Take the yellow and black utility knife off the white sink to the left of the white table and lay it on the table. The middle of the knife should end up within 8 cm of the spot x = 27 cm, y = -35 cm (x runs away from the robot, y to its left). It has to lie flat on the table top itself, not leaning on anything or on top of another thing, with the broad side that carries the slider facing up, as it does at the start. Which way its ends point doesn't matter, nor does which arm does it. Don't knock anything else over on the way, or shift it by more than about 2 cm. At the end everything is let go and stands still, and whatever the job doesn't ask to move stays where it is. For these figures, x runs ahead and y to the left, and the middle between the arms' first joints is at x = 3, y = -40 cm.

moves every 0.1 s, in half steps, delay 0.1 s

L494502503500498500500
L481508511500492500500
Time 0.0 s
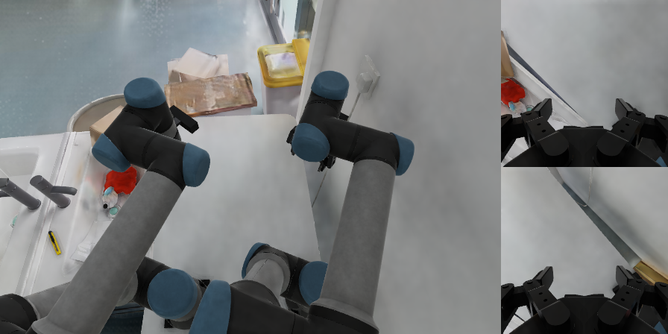C557 R542676368499600501578501437085 L446675363501600504577501436085

L459516522500482500500
L434526532498474500500
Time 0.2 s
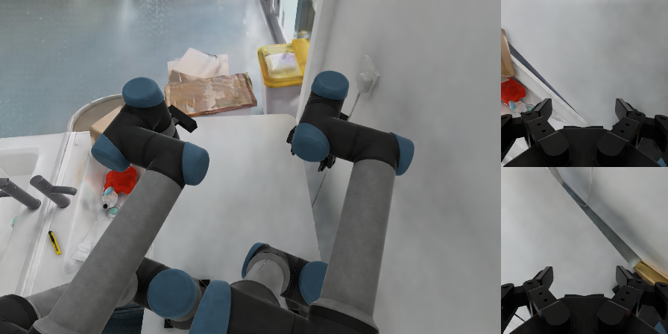C557 R542676368499600501578501437085 L444676365501600504580502440085

L409538538498466500500
L384548538498458500500
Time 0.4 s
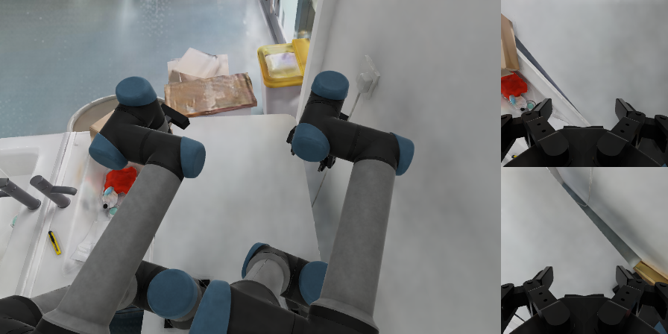C557 R542676368499600501578501437085 L436679369501600504585501448085

L359556534498452500500
L335564521498446500500
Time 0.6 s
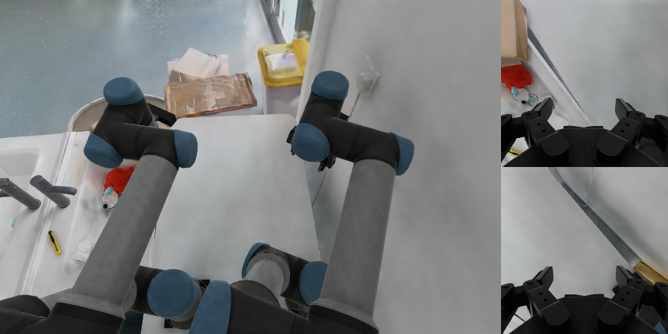C557 R542676368499600501578501437085 L424683372500600504592501461085

L317574506496444501500
L301580484498440498500
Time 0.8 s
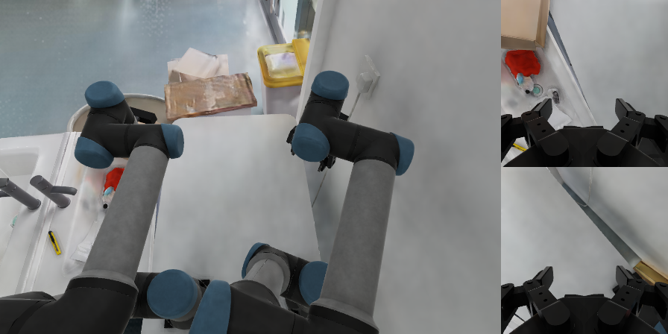C557 R542676368499600501578501437085 L408689374499600503598501478085

L291588459496438499500
L287590433498438498500
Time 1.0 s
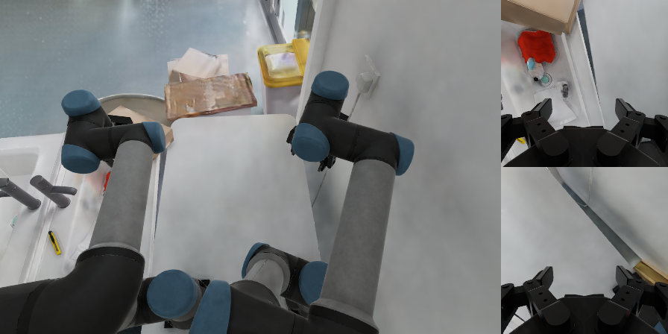C557 R542676368499600501578501437085 L389696371499600503600501497085

L294594408496438499500
L307594388498442498500
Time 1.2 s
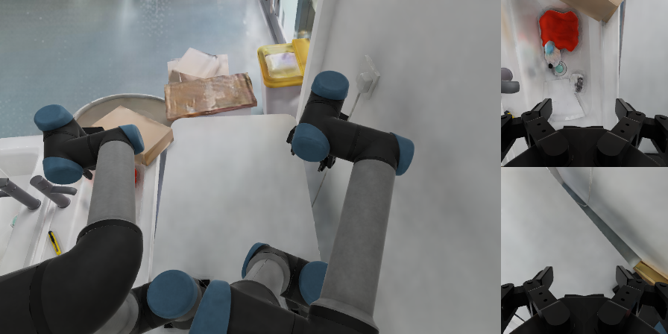C557 R542676368499600501578501437085 L370704364499600502599501517085

L325592371498444498500
L345588360498448498500
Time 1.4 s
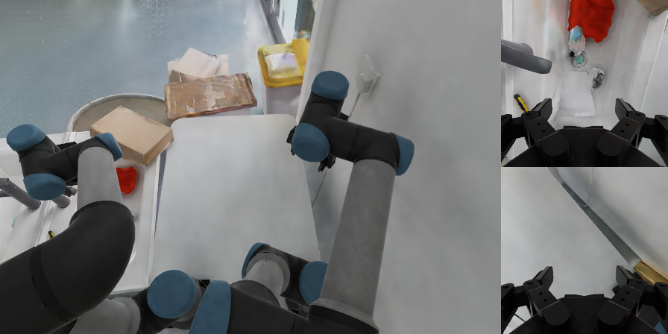C557 R542676368499600501578501437085 L353713353499600501594500534085

L371582358498452498500
L397574366498458498500
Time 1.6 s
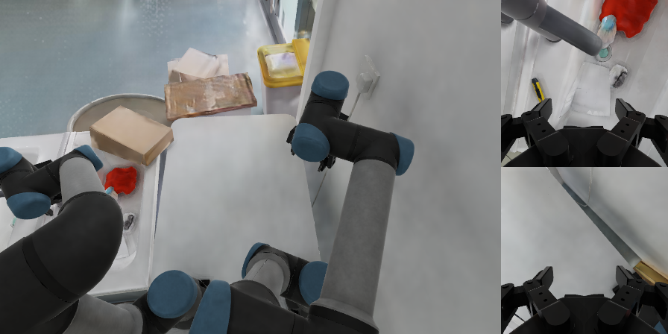C557 R542676368499600501578501437085 L340720340499600501588500548085

L422562385500466498500
L448548409500476498500
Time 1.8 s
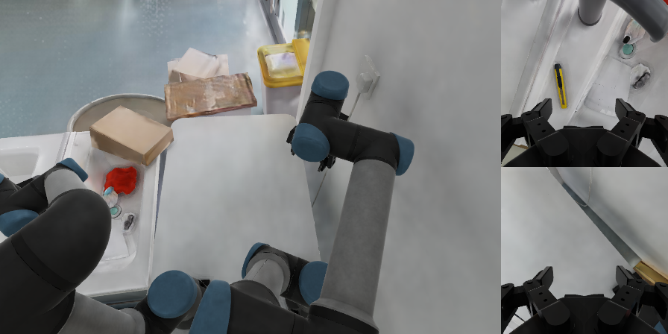C557 R542676368499600501578501437085 L332726329500600500581500558085

L471530442500486498500
L490516473498494500500
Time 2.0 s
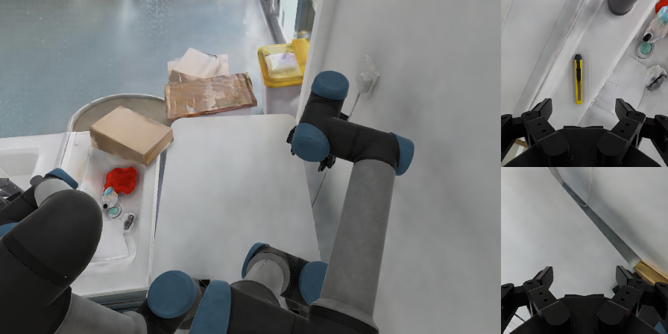C557 R542676368499600501578501437085 L329728323500600501578500563085

L499508492
L502504498
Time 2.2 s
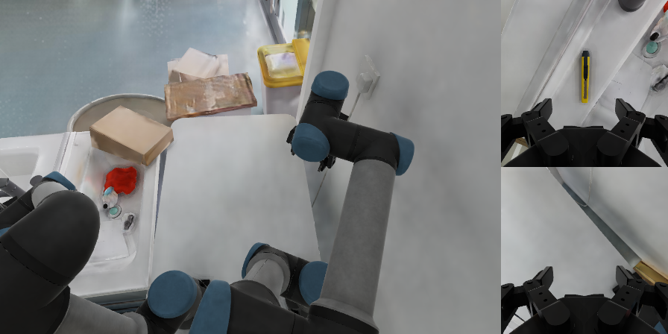C557 R542676368499600501578501437085 L328729322499600500577500563085

L504504497
L504504497
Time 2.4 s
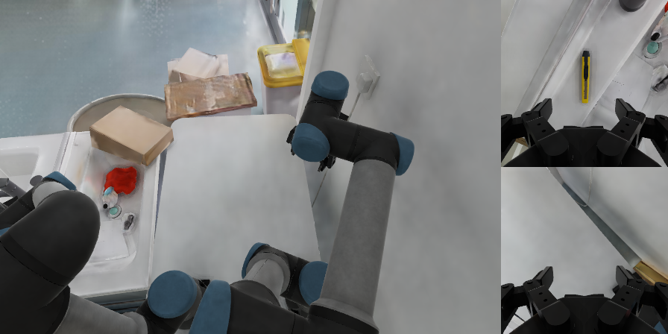C557 R542676368499600501578501437085 L328729322499600500577500563085

hold
hold
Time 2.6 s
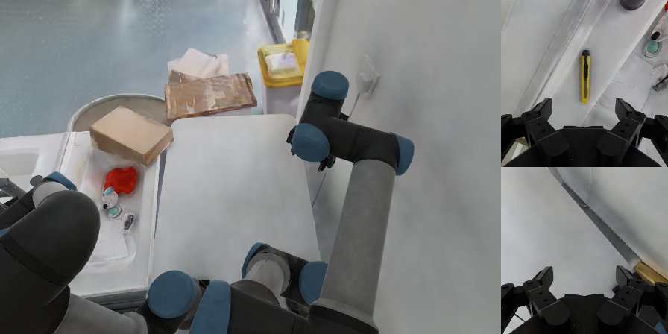C557 R542676368499600501578501437085 L328729322500600500577500563085

hold
L495520509
L484556525500502498500
L480572529
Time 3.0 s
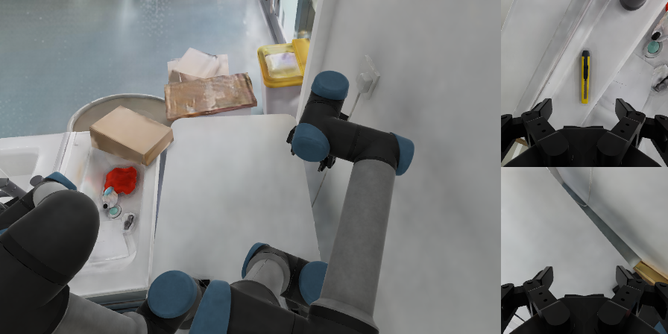C557 R542676368499600501578501437085 L327733323500600500578500563085

L487548520
L497514507
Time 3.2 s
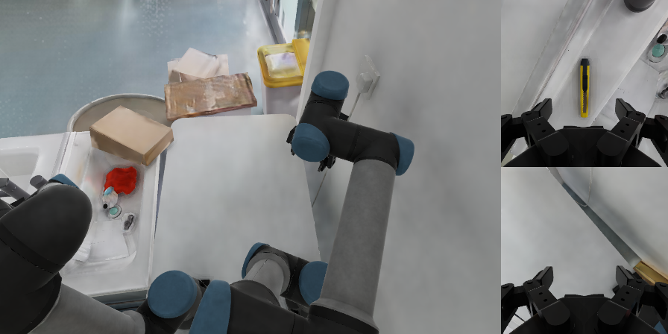C557 R542676368499600501578501437085 L326739325500600500578500563085

hold
hold
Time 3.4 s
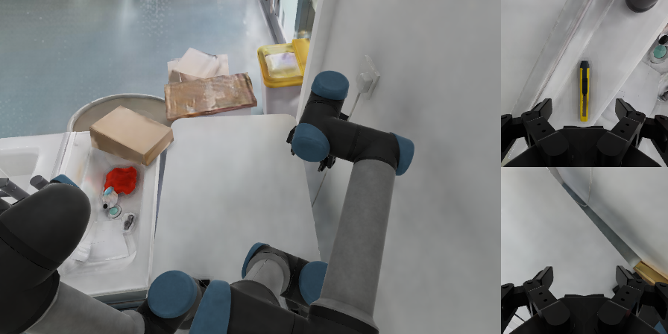C557 R542676368499600501578501437085 L326739326500600500578500563085

hold
L499504504502502502460
L497508507502502502460
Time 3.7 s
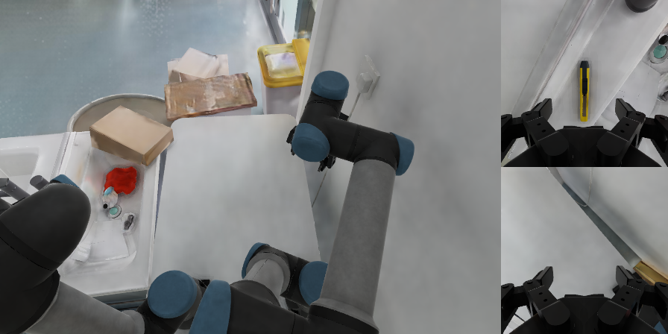C557 R542676368499600501578501437085 L326739326500600500578500562084

L497512507502502502460
L497512507500500500460
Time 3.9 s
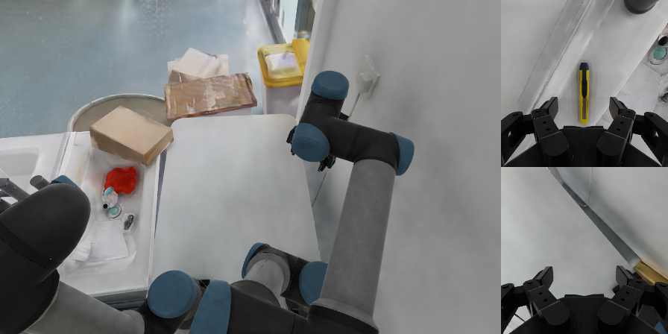C557 R542676368499600501578501437085 L325740326500600501578500562056

L499514504500500500471
L498514502500500500484
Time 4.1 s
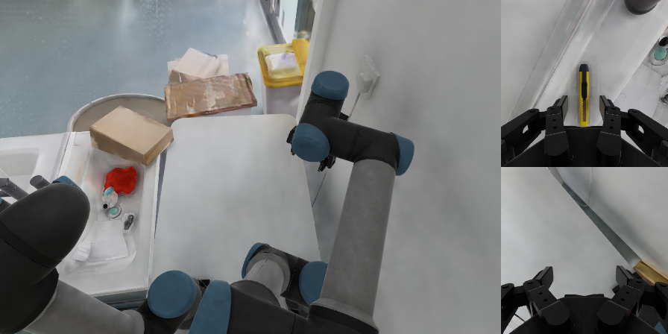C557 R542676368499600501578501437085 L325741327500600501578500562031

L500514500
L500512500
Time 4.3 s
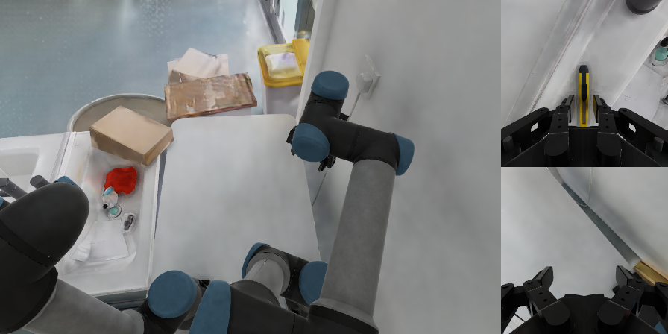C557 R542676368499600501578501437085 L325742327499600501578500562027

L500512500
L500510500
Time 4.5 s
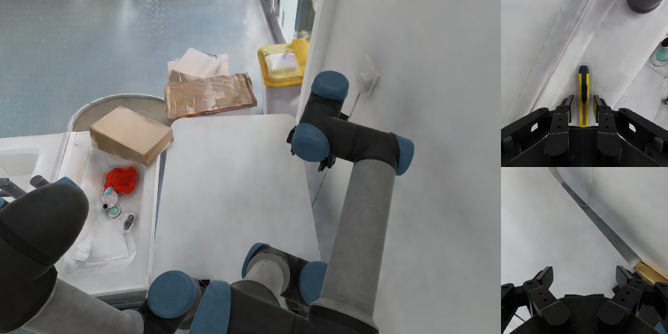C557 R542676368499600501578501437085 L325743327499600501578500562027

L500506500500500498473
L502502500500500498473
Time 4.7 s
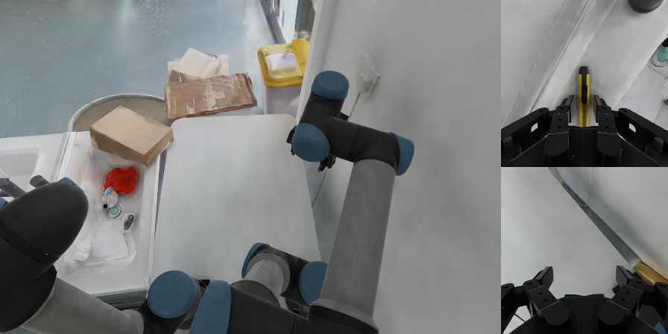C557 R542676368499600501578501437085 L325743327499600501578500562026

L502502500500500500474
L502502500500500500487
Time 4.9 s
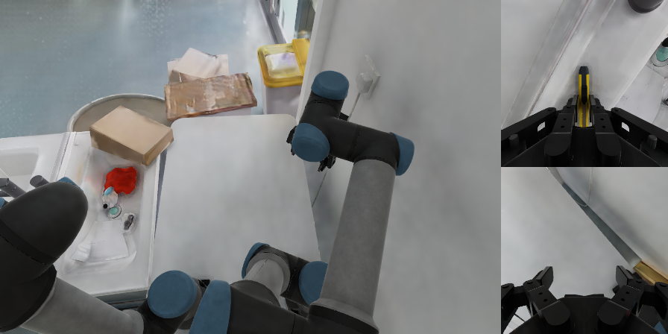C557 R542676368499600501578501437085 L325743327500600501578500562014

L500502500500500500487
L502502500500500498487
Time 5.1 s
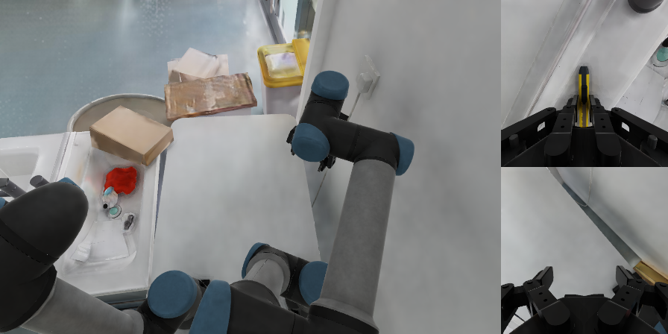C557 R542676368499600501578501437085 L325743327500600501578500562014

L500490498
L500476498
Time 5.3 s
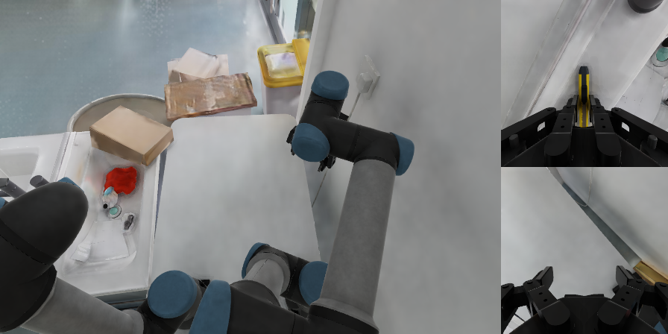C557 R542676368499600501578501437085 L325743327500600501578499562014

L506452497
L512434496
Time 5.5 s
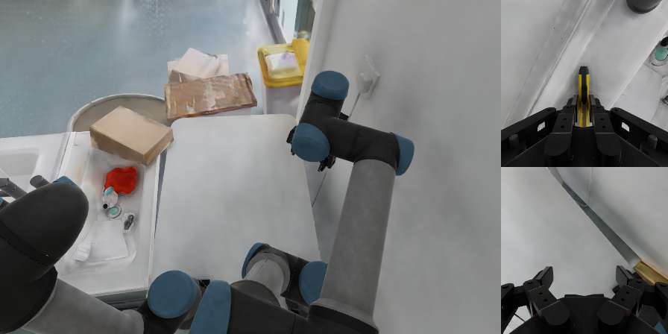C557 R542676368499600501578501437085 L325740327501600501578499562014

L531418491
L547412489
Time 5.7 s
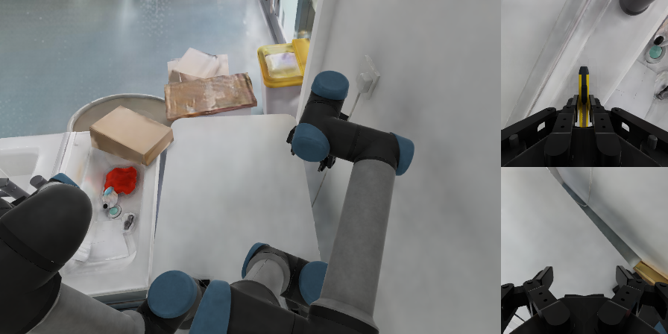C557 R542676368499600501578501437085 L327733326501600501578499562014

L565412486
L568416484
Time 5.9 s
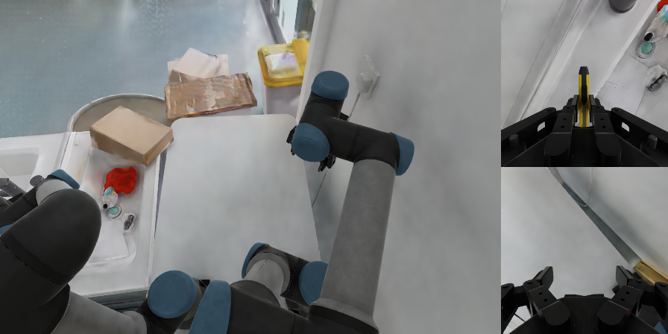C557 R542676368499600501578501437085 L333726325501600501578499562014

L564426484
L558434485
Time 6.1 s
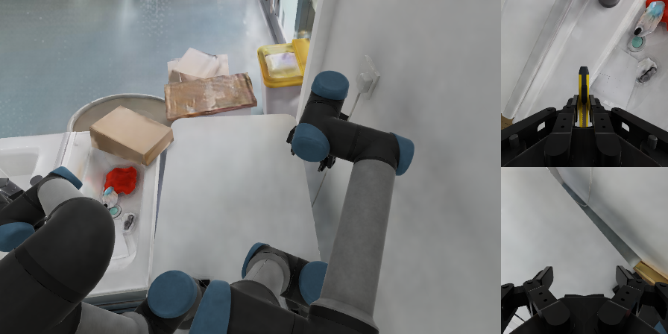C557 R542676368499600501578501437085 L339719323500600501578499562014

L535460491
L516482496
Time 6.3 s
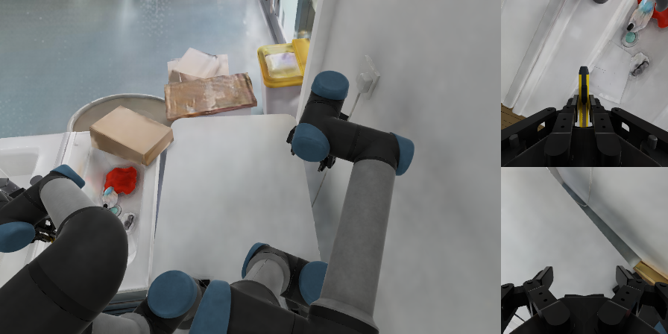C557 R542676368499600501578501437085 L343714322500600501578499562014

hold
hold
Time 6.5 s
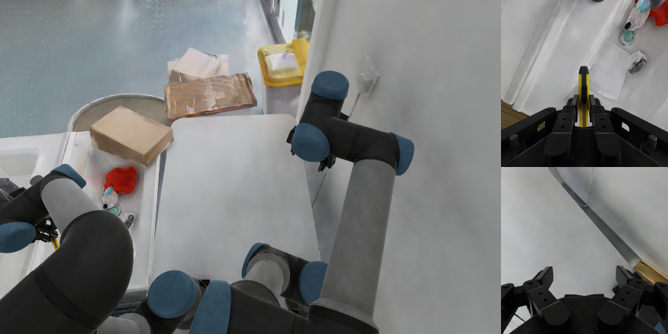C557 R542676368499600501578501437085 L344714322500600501578499562014

L505500505
L514504522
L529510544
L549516567
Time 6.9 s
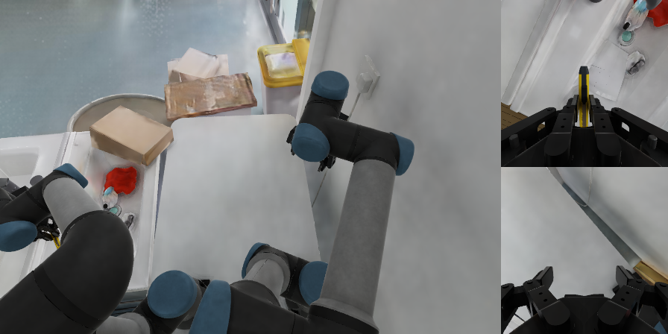C557 R542676368499600501578501437085 L346715325500600501578499562014

L568520587502500498490
L588524602
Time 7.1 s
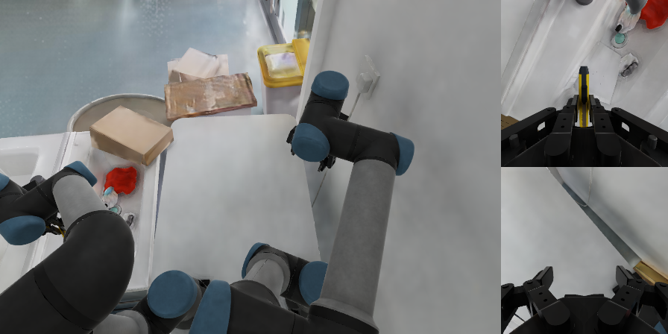C557 R542676368499600501578501437085 L351717332501600501578499562014

L608528611503500495490
L628534612
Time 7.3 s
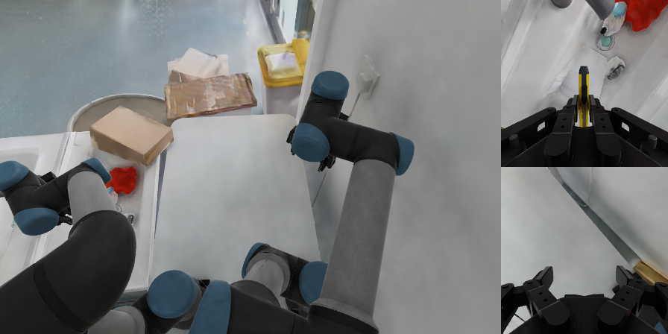C557 R542676368499600501578501437085 L361719342502600501578498562014

L646536609501500494490
L663538603
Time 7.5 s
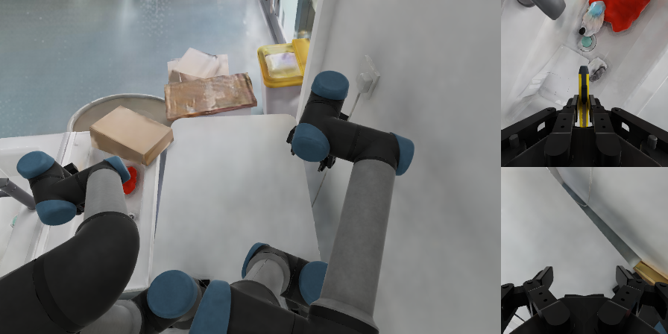C557 R542676368499600501578501437085 L373723352503600502578496562014

L678538590499500494490
L689540574499500494490
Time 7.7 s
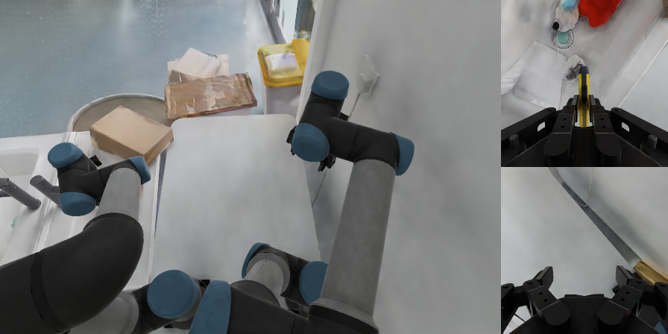C557 R542676368499600501578501437085 L389726361505600501578495562014

L699540555497500492490
L701540534497500492490
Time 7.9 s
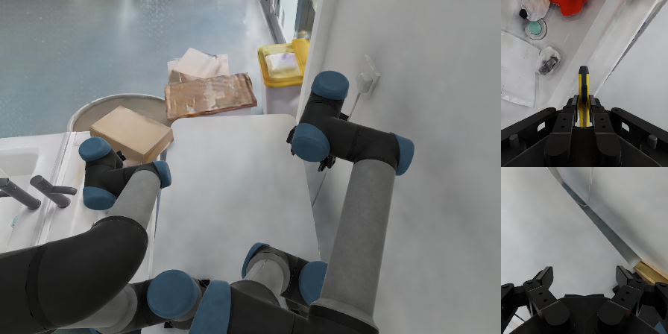C557 R542676368499600501578501437085 L407730367507600500578494562014

L700538510495500495490
L693538491495500495490
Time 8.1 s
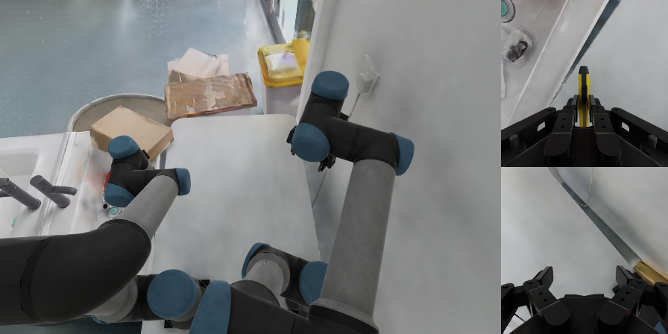C557 R542676368499600501578501437085 L425734368510600499578493562014

L684536472493500495490
L670534458493500495490
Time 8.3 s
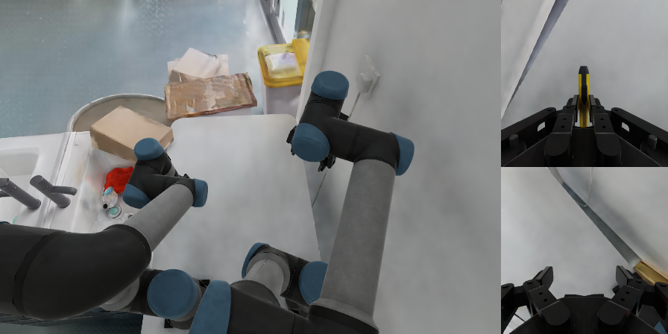C557 R542676368499600501578501437085 L442738366511599497578493562014

L653532444491500497490
L634530437492500499490
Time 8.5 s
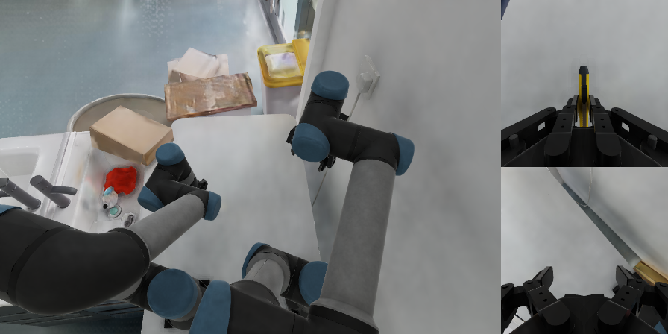C557 R542676368499600501578501437085 L457741361512599494578494562014

L615528432492500501490
L599524430492500501490
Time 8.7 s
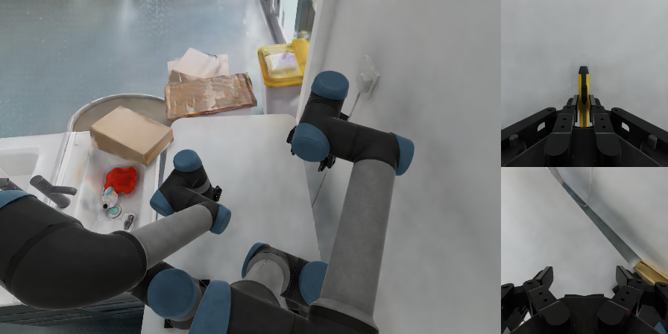C557 R542676368499600501578501437085 L468743355512599491578496562014

L581520433494500501490
L564516442494500501490
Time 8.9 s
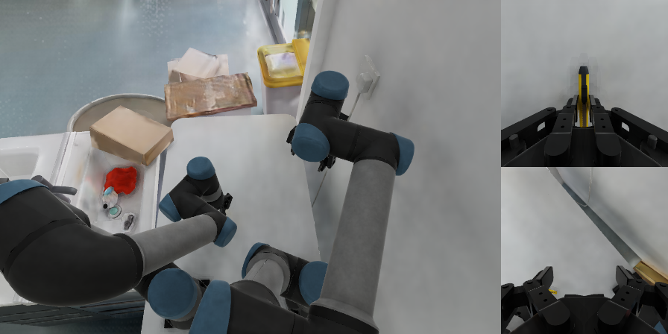C557 R542676368499600501578501437085 L475746349511599489578498562014

L549512452
L535508464
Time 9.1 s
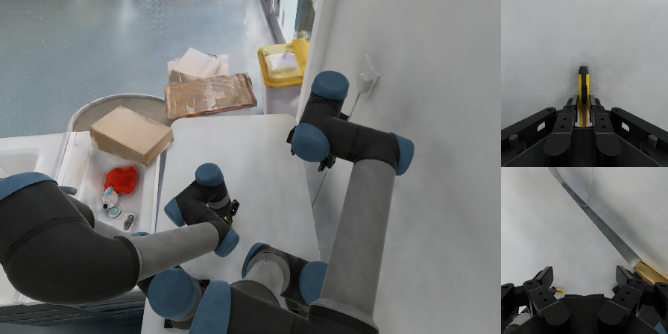C557 R542676368499600501578501437085 L480747344511599487578500562014

L521506477498500500490
L509502491
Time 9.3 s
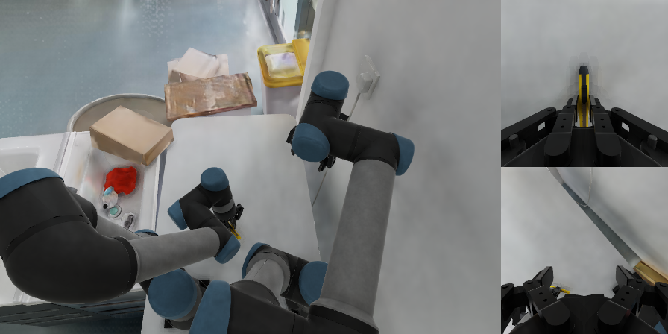C557 R542676368499600501578501437085 L482748342510599487578500562014

hold
hold
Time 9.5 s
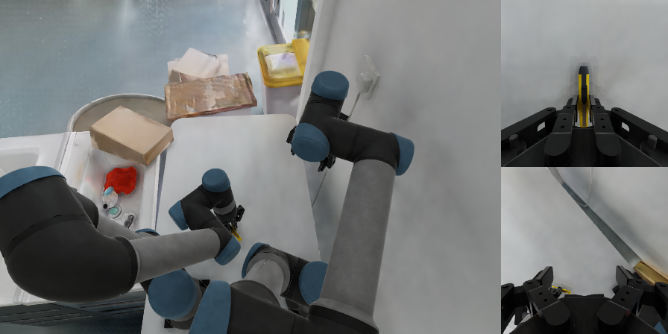C557 R542676368499600501578501437085 L483748341510599486578501562014

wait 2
L500500500
L500502500
L502504500502500498490
L500506500
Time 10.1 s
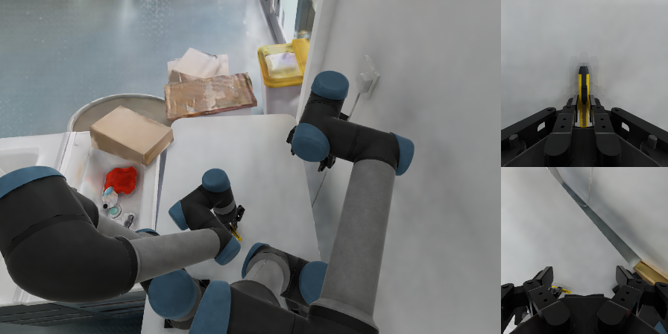C557 R542676368499600501578501437085 L483748341511599487578500562014

L500506500
L498506498
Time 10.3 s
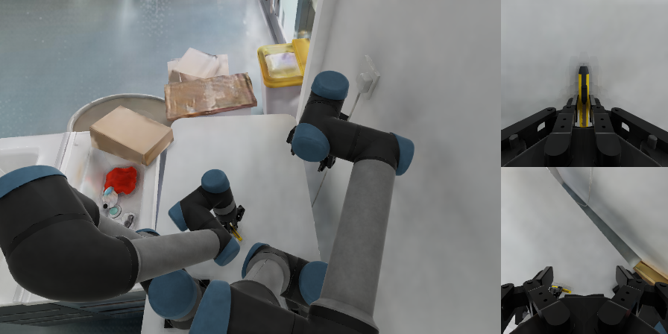C557 R542676368499600501578501437085 L483748342511599487578499562014

L498506498
L498508498
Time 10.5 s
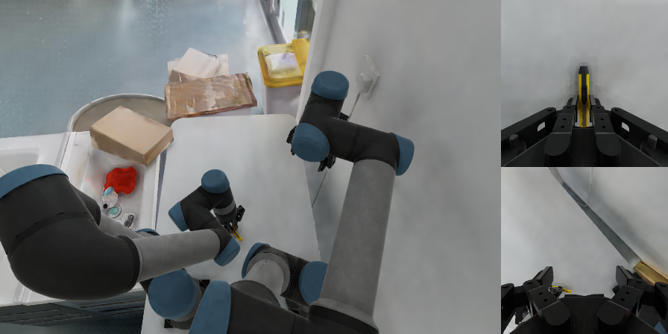C557 R542676368499600501578501437085 L483749341511599487578499562014

L500508500
L500508498
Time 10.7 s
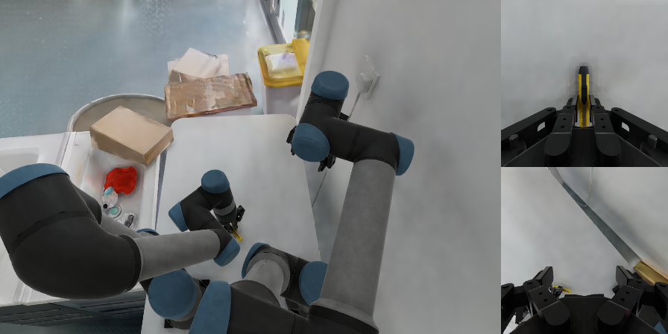C557 R542676368499600501578501437085 L483749342511599487578499562014

L498506498
L498506498
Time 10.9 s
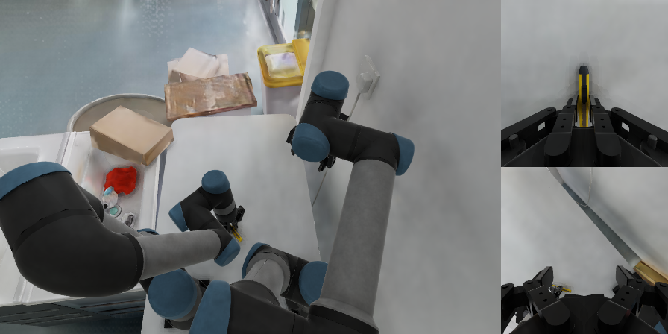C557 R542676368499600501578501437085 L483749341511599487578499562014

L498508498
L498508498
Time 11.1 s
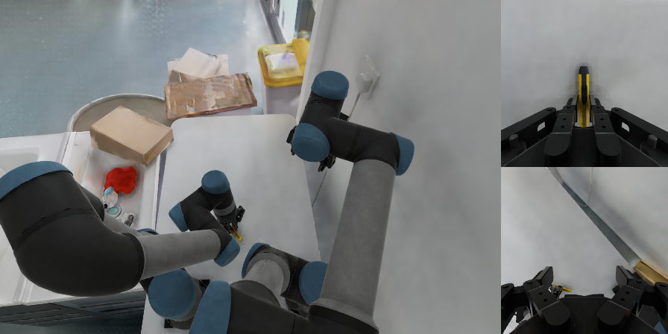C557 R542676368499600501578501437085 L483750342512599487578499562014

L500500500
L500500500
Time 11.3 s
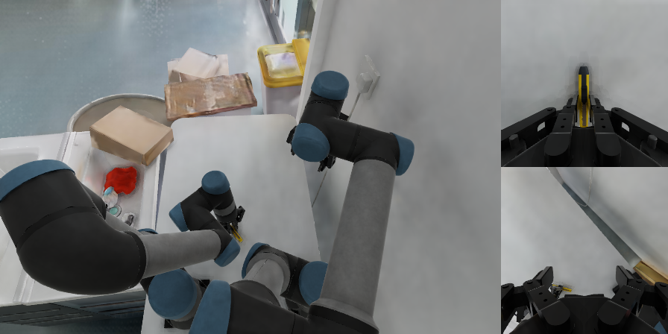C557 R542676368499600501578501437085 L483750342512599487578499562014

hold
hold
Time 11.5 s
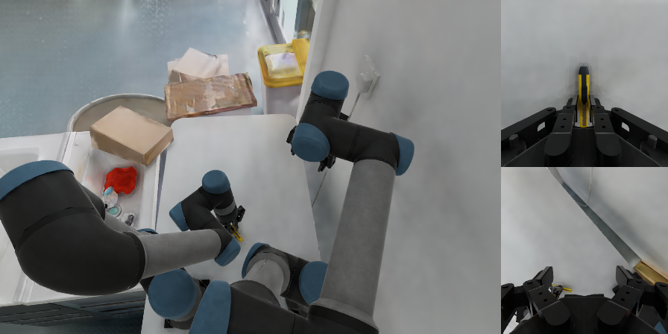C557 R542676368499600501578501437085 L483750342511599487578499562014

L498502498500500500527
L498500498500500500527
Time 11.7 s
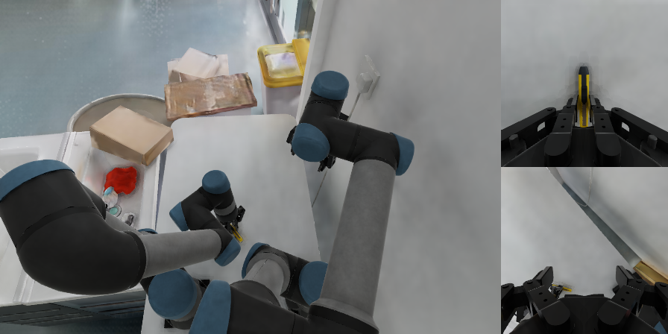C557 R542676368499600501578501437085 L483750342511599487578499562014

L500500500500500500527
L500500500500500500518
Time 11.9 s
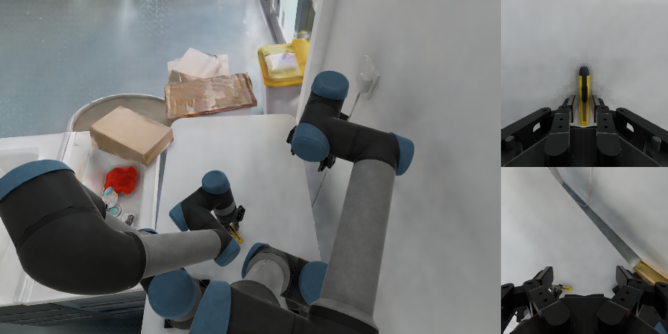C557 R542676368499600501578501437085 L483750342511599487578499562034

L500486500500500500506
L500472500
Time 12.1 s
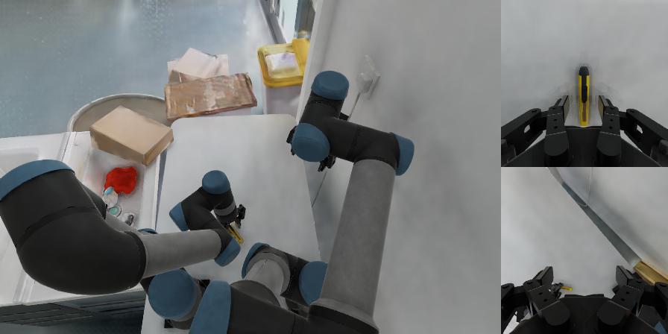C557 R542676368499600501578501437085 L483750341511599487578499562041

L500440502
L500418502
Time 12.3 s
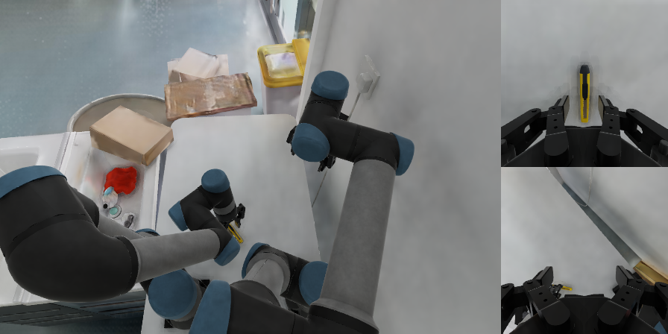C557 R542676368499600501578501437085 L483746341511599487578500563041

L502400502
L502400500
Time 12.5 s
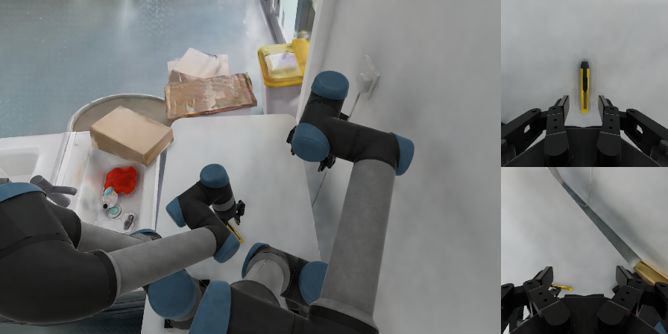C557 R542676368499600501578501437085 L483737341511599487578500563041

L502436502
L500472502
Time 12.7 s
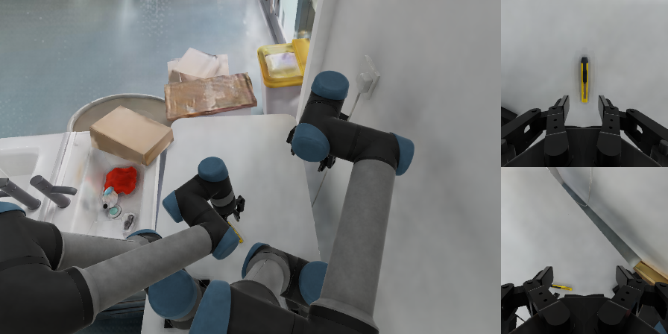C557 R542676368499600501578501437085 L483729341511599487578499562041

hold
hold
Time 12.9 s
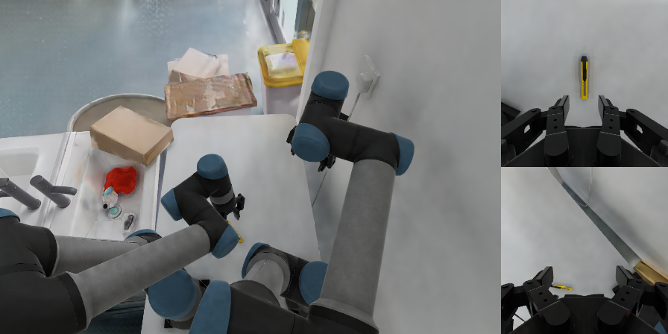C557 R542676368499600501578501437085 L483729342511599487578499563041

hold
hold
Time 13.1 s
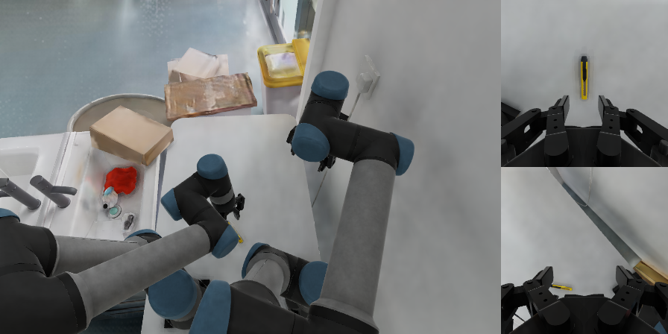C557 R542676368499600501578501437085 L483729342511599487578499563041

hold
hold
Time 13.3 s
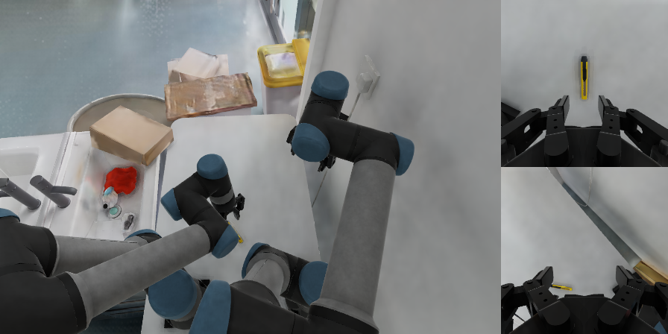C557 R542676368499600501578501437085 L483729342511599487578499562041

hold
hold
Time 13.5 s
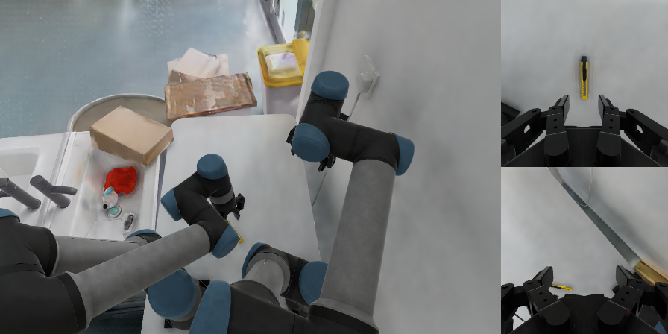C557 R542676368499600501578501437085 L483729342511599487578499562041

hold
hold
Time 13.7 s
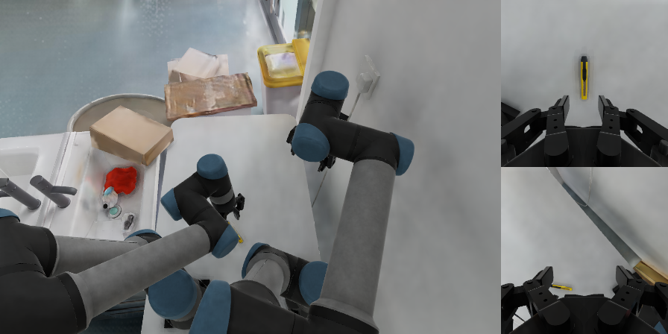C557 R542676368499600501578501437085 L483729342511599487578499562041

hold
hold
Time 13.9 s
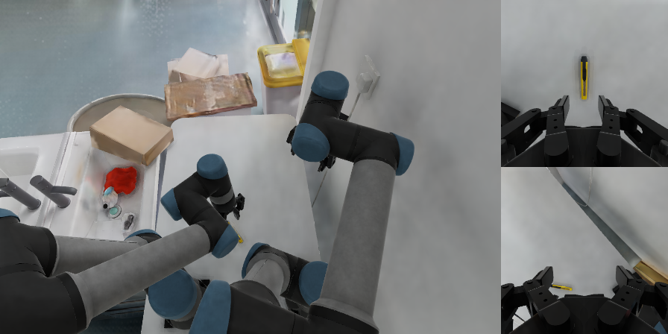C557 R542676368499600501578501437085 L483729342511599487578499562041

done
